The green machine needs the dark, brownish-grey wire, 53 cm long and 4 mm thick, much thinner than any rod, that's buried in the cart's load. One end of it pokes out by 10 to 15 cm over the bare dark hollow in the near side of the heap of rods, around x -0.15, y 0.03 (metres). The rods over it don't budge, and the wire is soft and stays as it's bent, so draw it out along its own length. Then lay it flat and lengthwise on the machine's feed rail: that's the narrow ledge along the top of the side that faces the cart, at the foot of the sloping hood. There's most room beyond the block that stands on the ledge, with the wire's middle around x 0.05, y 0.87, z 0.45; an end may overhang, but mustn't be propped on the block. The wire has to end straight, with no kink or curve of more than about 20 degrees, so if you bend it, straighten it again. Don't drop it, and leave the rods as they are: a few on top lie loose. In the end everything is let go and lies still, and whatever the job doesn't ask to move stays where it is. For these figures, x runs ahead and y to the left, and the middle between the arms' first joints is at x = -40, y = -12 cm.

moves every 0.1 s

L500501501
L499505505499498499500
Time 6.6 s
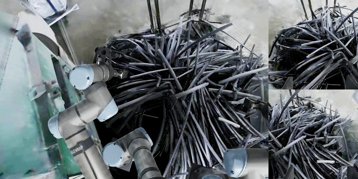C570 R602701297514588546595501470088 L453700342514588546595502469088

L498512511498497498500
L497521518497494496500
L497531526496492494500
L498541533494489492500
L499551538493487491500
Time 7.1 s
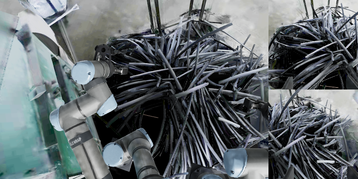C570 R602701297514588546595501470088 L452707348515588544597496475088

L502562542491484490500
L505573544490482489500
L510583545489480488500
L515593543488478488500
L521603539487476487500
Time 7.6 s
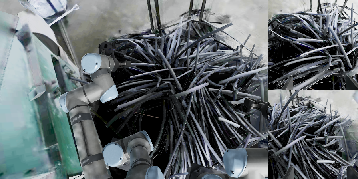C570 R602701297514588546595501470088 L454729361518591538598483495088

L527611534486475488500
L533618526485473488500
L538623517485472489500
L531595509488478492500
L534597500488478492500
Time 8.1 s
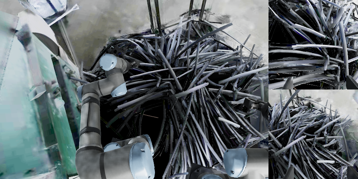C570 R602701297514588546595501470088 L463763369520594529593473524088

L538599491487477493500
L543609482486474493500
L547615471485472493500
L537590474488478495500
L537588465488477495500
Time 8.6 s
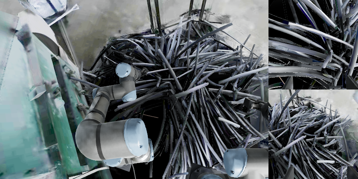C570 R602701297514588546595501470088 L475793364520596521582472550088

L537587457488477496500
L538590447487474497500
L538591437486473497500
L536587430486472498500
L533580425486473499500
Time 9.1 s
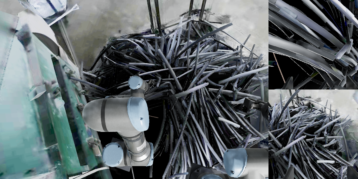C570 R602701297514588546595501470088 L486820348519597514564477573088

L528571424487474500500
L524562424488475501500
L519553427490477501500
L515545431491479502500
L511537437492481502500
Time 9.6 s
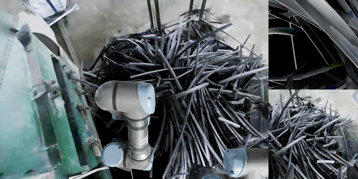C570 R602701297514588546595501470088 L493838326516599506544487589088

L508530444493483502500
L505523453494486502500
L503517462496489501500
L502512473497492501500
L501507483498495500500
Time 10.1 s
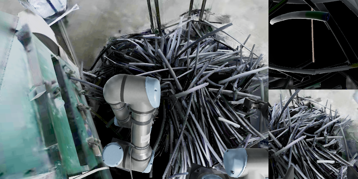C570 R602701297514588546595501470088 L495845313514599503531493595088

L500504490499497500500
L500502495
L500501497
hold
hold
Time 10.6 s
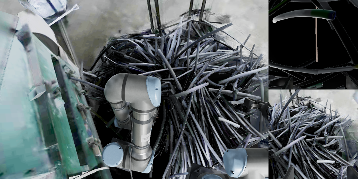C570 R602701297514588546595501470088 L495846311514599502529494595088

hold
hold
hold
L500506501500500500460
L500512502500500500460
L499518502500500500460
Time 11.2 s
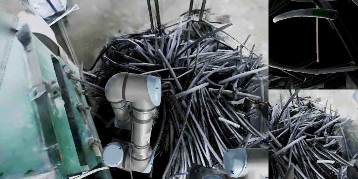C570 R602701297514588546595501470088 L495847311514599502529494595081

L499521503
L499523503500500500460
L498522503500500500465
L498521503500500500477
L499516503500500500477
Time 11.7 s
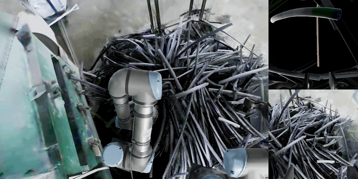C570 R602701297514588546595501470088 L495853311514599502529494595032

L499515503500500500487
L499514503
L499514503
L499513503
L499513503
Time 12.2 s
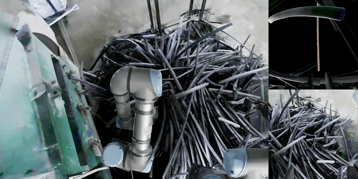C570 R602701297514588546595501470088 L495858312514599502529494595024

L499512502
L499511502
L499509502
L499508502
L499508502
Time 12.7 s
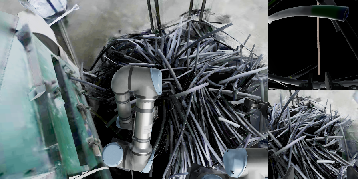C570 R602701297514588546595501470088 L494861312514599502529494595024

L499507502
L499506502
L499506502
L499505502
L499505502
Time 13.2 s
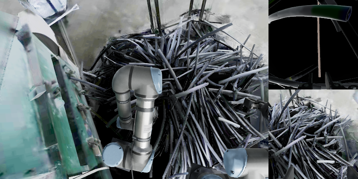C570 R602701297514588546595501470088 L494862312514599502529494595024

L499505502
L500504502
L500504502
L500504502
L500504502
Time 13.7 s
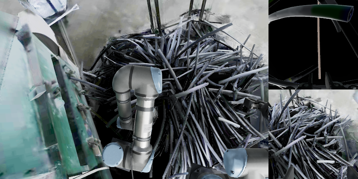C570 R602701297514588546595501470088 L494864312514599502529494595024

L499504502
L499504502
L499504502
L499504502
L500503502
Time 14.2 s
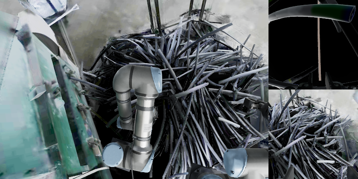C570 R602701297514588546595501470088 L494865312514599502529494595024

L500502502
L500501502
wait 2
L498506502
L496511503
L495515503
L494518504
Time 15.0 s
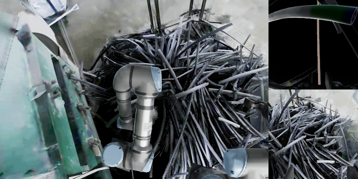C570 R602701297514588546595501470088 L493867313514599502529494595024

L494520504
L495519503
L495519503
L495519503
L495516503
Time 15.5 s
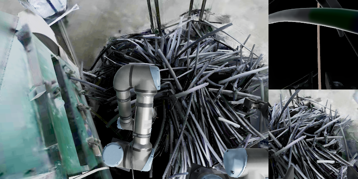C570 R602701297514588546595501470088 L492873314514599502529494595024

L496513502
L497510502
L498507501
L499504501500501500476
L499502500500501500476
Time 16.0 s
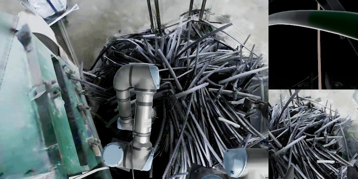C570 R602701297514588546595501470088 L491876314514599502530494595024

L499501500500501500476
hold
L500500500500500500488
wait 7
L505497499
L509494497
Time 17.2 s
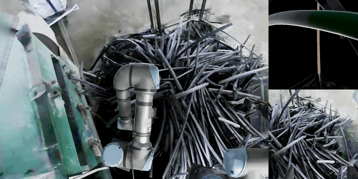C570 R602701297514588546595501470088 L491876314514599502530494595004

L514491495
L514490494
L516489493
L517489492
L517488492
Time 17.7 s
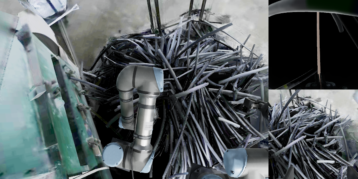C570 R602701297514588546595501470088 L496873313514599502530494595004

L518488492
L519487491
L519487491
L519487491
L514490493
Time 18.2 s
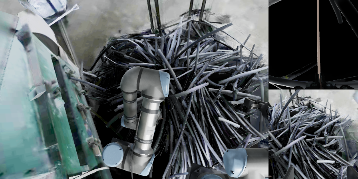C570 R602701297514588546595501470088 L502869311514599502530494595004

L514490493
L515490493
L516489493
L518488492
L518487492
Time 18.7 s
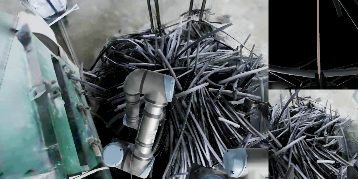C570 R602701297514588546595501470088 L507866309514599502530494595004

L519487492
L519487492
L517488493
L518488493
L518488493
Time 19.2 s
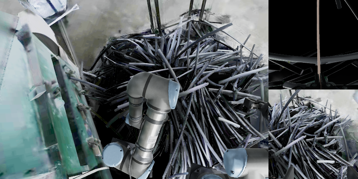C570 R602701297514588546595501470088 L512863307513599502530494595004

L518487493
L500500500500500500496
hold
L499502501
L498502501
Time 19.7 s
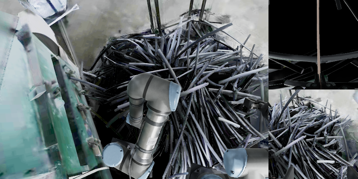C570 R602701297514588546595501470088 L512861306512599502530494595004

L494506503
L493505502
L490506503
L492505502
L493504501
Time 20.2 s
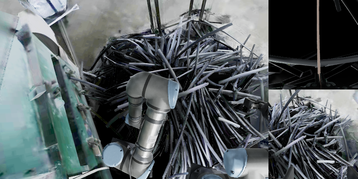C570 R602701297514588546595501470088 L510863308513599502530494595004

L495502500
L497502499
L498501499
L498501499
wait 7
L499494501500500498496
L497489502499500496496
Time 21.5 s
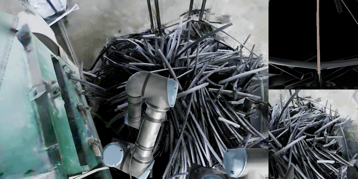C570 R602701297514588546595501470088 L509863307513599502530494595004

L501484502499500496496
L506482501499500496496
L507485499499500497496
L511486497
L514487495
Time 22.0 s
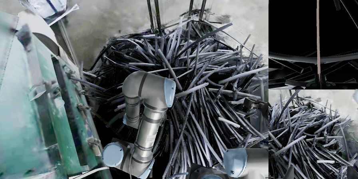C570 R602701297514588546595501470088 L510859307517599501529494595004

L515488495
L517488494
L518488494
L520488494
L520487494
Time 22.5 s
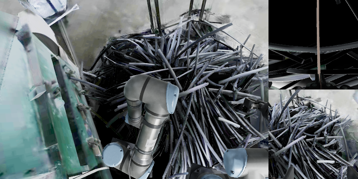C570 R602701297514588546595501470088 L515855305517599500529494595004

L518489495
L518489495
L518489494
L519488494
L520487494
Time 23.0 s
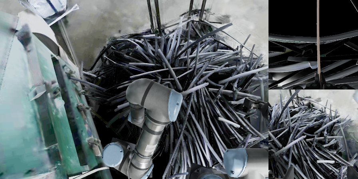C570 R602701297514588546595501470088 L521852303517599500529494595004

L520487494
L521487493
L521487493
L520487494
L520487494
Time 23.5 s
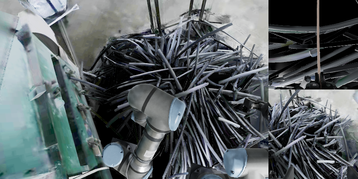C570 R602701297514588546595501470088 L526848301517599500529494595004

L520487494
L520487494
L521487493
L521487493
L521487493
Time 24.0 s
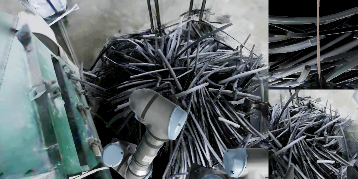C570 R602701297514588546595501470088 L532845299517599500529495595004

L521487493
L521487494
L521487494
L521487494
L521486493
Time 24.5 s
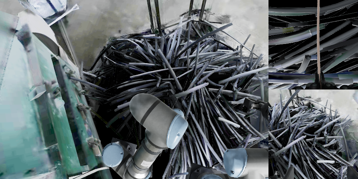C570 R602701297514588546595501470088 L538841297517599500529495595004

L521486493
L521486493
L521486493
L521487493
L521487493
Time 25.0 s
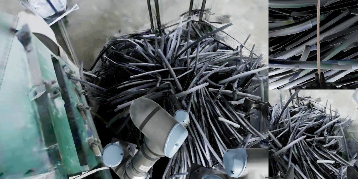C570 R602701297514588546595501470088 L544837294517599500529495595004

L521487493
L522487493
L522487493
L522487493
L522487493
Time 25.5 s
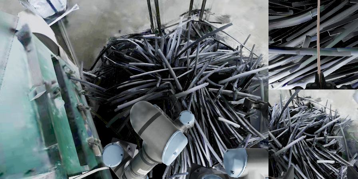C570 R602701297514588546595501470088 L550834292517599500529495595004

L521487493
L521487493
L521487493
L521487493
L522487493
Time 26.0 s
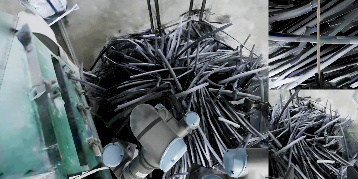C570 R602701297514588546595501470088 L556830290517599500529495595004

L522487493
L522487493
L522486493
L522486493
L522486493
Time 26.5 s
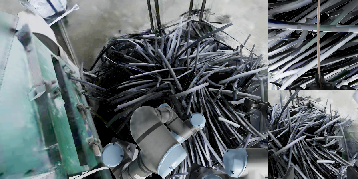C570 R602701297514588546595501470088 L563827288517599500529495595004

L521487493
L521487493
L521487493
L521487493
L522487493501501501496
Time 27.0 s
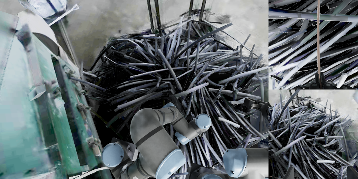C570 R602701297514588546595501470088 L569823286517599500529495595004

L522486493
L522486493
L522486493
L521486493501500501496
L521486493501500504496
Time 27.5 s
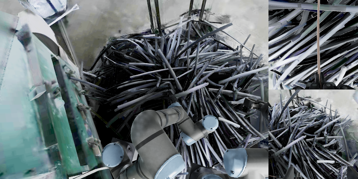C570 R602701297514588546595501470088 L575820283516599501530494595004

L520486493502500507496
L520486493503500510496
L520486493503501512496
L519487493503501512496
L518486493504501514496
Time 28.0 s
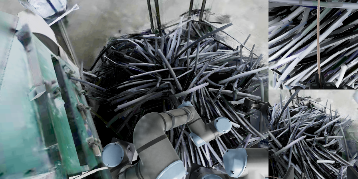C570 R602701297514588546595501470088 L581816281506600503531495595004

L518486493504501516496
L518485493505501518496
L514488494504501515496
L511488496504502519496
L507488497505502522496
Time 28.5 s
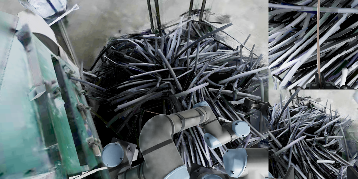C570 R602701297514588546595501470088 L585812280489599507533497594004

L505488498505503526496
L503488498506503529496
L502487499506503531496
L501487499506503531496
L500489499505503527496
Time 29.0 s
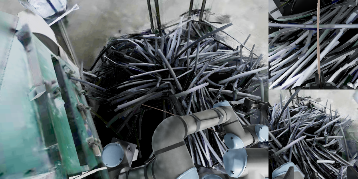C570 R602701297514588546595501470088 L586809279461591513535502594004

L500490499504503523496
L500493499503502516496
L500495499502501510496
L501497500501501506496
L501498500501500503496
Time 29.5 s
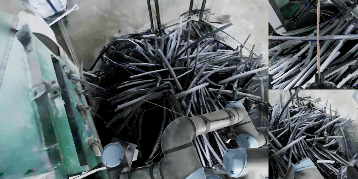C570 R602701297514588546595501470088 L586807279447583516536505593004

hold
hold
hold
hold
hold
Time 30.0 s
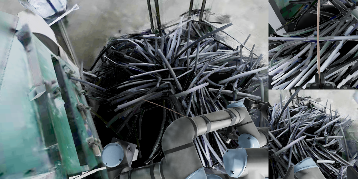C570 R602701297514588546595501470088 L586807279446582517536505593004

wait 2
L499500503
L496498511499501499496
L491495523498503498496
L483491540497504498496
L475487556496505497496
L466483571495507496496
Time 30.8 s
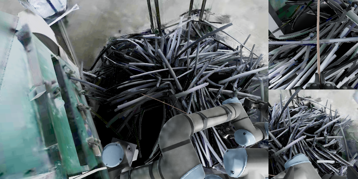C570 R602701297514588546595501470088 L583805287448584517539506592004

L455480584494508495496
L443477594494509495496
L430474601495510495496
L417472604496512495496
L432478580497509496496
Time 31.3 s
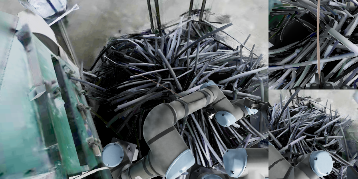C570 R602701297514588546595501470088 L566798315454587517548509587004

L422477579498510497496
L411476577498510498496
L395473579499512498496
L413478562499509499496
L402477558500510500496
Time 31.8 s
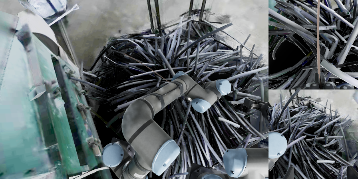C570 R602701297514588546595501470088 L540791338458589520558510581004

L393476552500510501496
L378475549501511503496
L401480536501509503496
L395480529501509504496
L391480521501509506496
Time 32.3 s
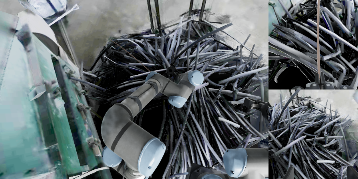C570 R602701297514588546595501470088 L509785352458587524566511575004

L383479514501509507496
L378479507500509508496
L381481498500508509496
L388483490500507510496
L399485485499506510496
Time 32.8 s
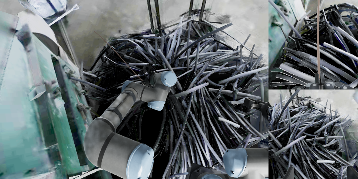C570 R602701297514588546595501470088 L474779354454584529571516568004

L412487481499505509496
L427490481499504508496
L442492482499503507496
L459495486499502505496
L474497490500501504496
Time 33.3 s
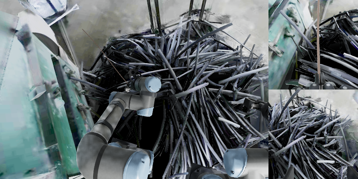C570 R602701297514588546595501470088 L454776349448580530572522565004

L485498494
L492499497
L495499498
L497499499
hold
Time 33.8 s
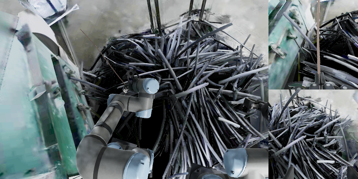C570 R602701297514588546595501470088 L451776348447579530572523565004

hold
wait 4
L499500502499501499496
L494499507
L485496515496501498496
L473492524495501498496
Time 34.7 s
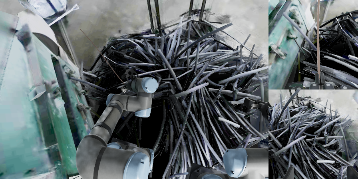C570 R602701297514588546595501470088 L449775349448580530573524564004

L459488534493502497496
L444484541491503496496
L429479547491504495496
L413474549491505495496
L397469549491506495496
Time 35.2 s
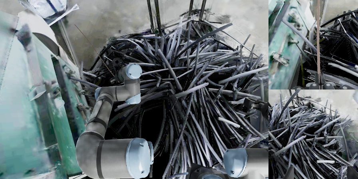C570 R602701297514588546595501470088 L432770361452584524576526560004

L382464546492507495496
L405471533494506496496
L395468527495507497496
L385464520496508498496
L368458513497509498496
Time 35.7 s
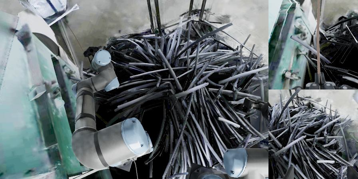C570 R602701297514588546595501470088 L400760372457588522581527553004

L392466508498507499496
L384462499499508500496
L379459490499508501496
L404467489499506501496
L397464481499507502496
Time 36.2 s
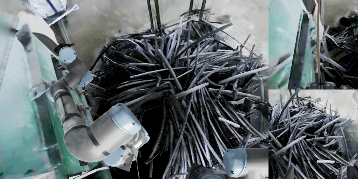C570 R602701297514588546595501470088 L365749372459588523584528546004

L395462474499507503496
L390459467500508505496
L392459461500508505496
L403462460500507505496
L420468463499506505496
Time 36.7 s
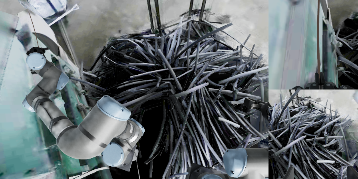C570 R602701297514588546595501470088 L334737363457586526586531539004

L441476471499504504496
L462484481500502503496
L478491489
L489496495
L495498498
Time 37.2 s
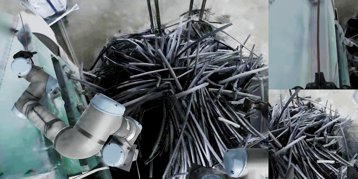C570 R602701297514588546595501470088 L322733357455585527586534537004

L497499500
hold
hold
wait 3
L500504499499500499496
L498508499498500499496
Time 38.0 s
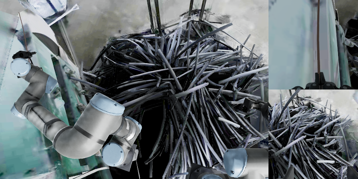C570 R602701297514588546595501470088 L322733357455585527586534537004

L497511498497500499496
L496513497497500499496
L496513497497500499496
L497512498497499499496
L497510498
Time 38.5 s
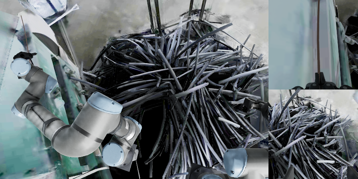C570 R602701297514588546595501470088 L320736356456586525587534536004

L497509498
L498508499498499499496
L498508499
L498507499
L498507499498500499496
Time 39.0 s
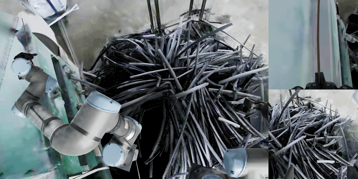C570 R602701297514588546595501470088 L320738356456587523587534537004

L498506499
L498506499
L499505499
L499505498
L499505498499500499496
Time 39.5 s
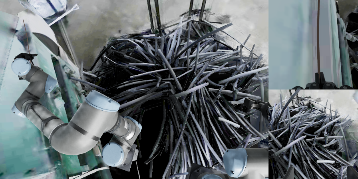C570 R602701297514588546595501470088 L319740356457587522587534536004

L499505498
L498505498
L499505498498499499496
L499505498
L498504498
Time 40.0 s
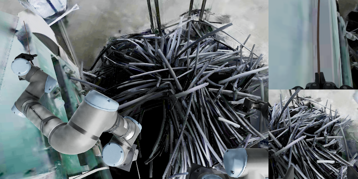C570 R602701297514588546595501470088 L319741355457588521587534536004

L499504499
L499505499
L499504499
L500503500
L500502500
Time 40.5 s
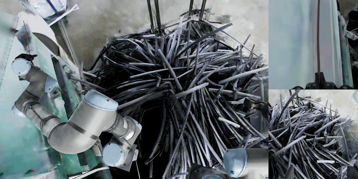C570 R602701297514588546595501470088 L318742355457588520587534536004

hold
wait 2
L501501499499500500514
L501501499499500500513
L501501499499500500513
L500501499500500500513
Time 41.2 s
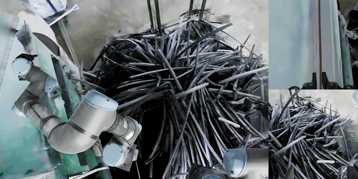C570 R602701297514588546595501470088 L318742355457588520587534536015

hold
hold
hold
hold
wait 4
L504495500500500500509
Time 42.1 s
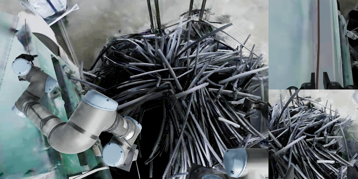C570 R602701297514588546595501470088 L318743355457588520587534536017

L508490500499500500509
L512487499499500500509
L514484499499500500540
L515481499500500500537
L516481499500500500535
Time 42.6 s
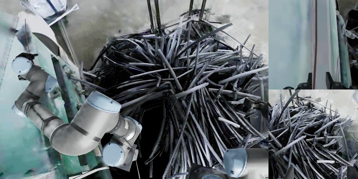C570 R602701297514588546595501470088 L321739355457588520587534536033

L514483500500500500535
L514483500500500500540
L515482500500500500534
L515481499500500500526
L516480499500500500526
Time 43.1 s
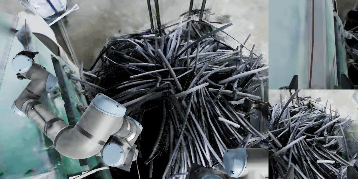C570 R602701297514588546595501470088 L325734354457588520587534536080

L516480499500500500514
L513484499
L510488500
L506493500
L504496501
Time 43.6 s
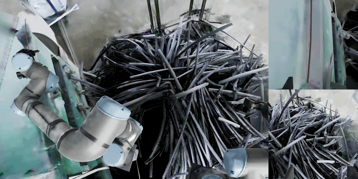C570 R602701297514588546595501470088 L329730354457588520587534536088

L502498501
L501498501
hold
hold
hold
hold
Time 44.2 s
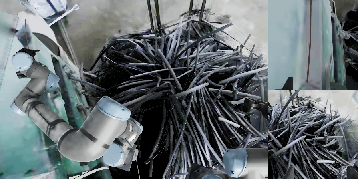C570 R602701297514588546595501470088 L329729354457588520587534536088

hold
hold
hold
hold
hold
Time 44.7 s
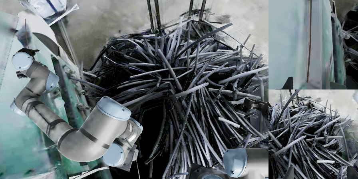C570 R602701297514588546595501470088 L329729354457588520587534536088

hold
hold
hold
hold
hold
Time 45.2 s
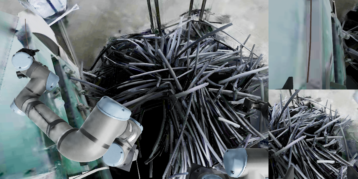C570 R602701297514588546595501470088 L329729354457588520587534536088

done
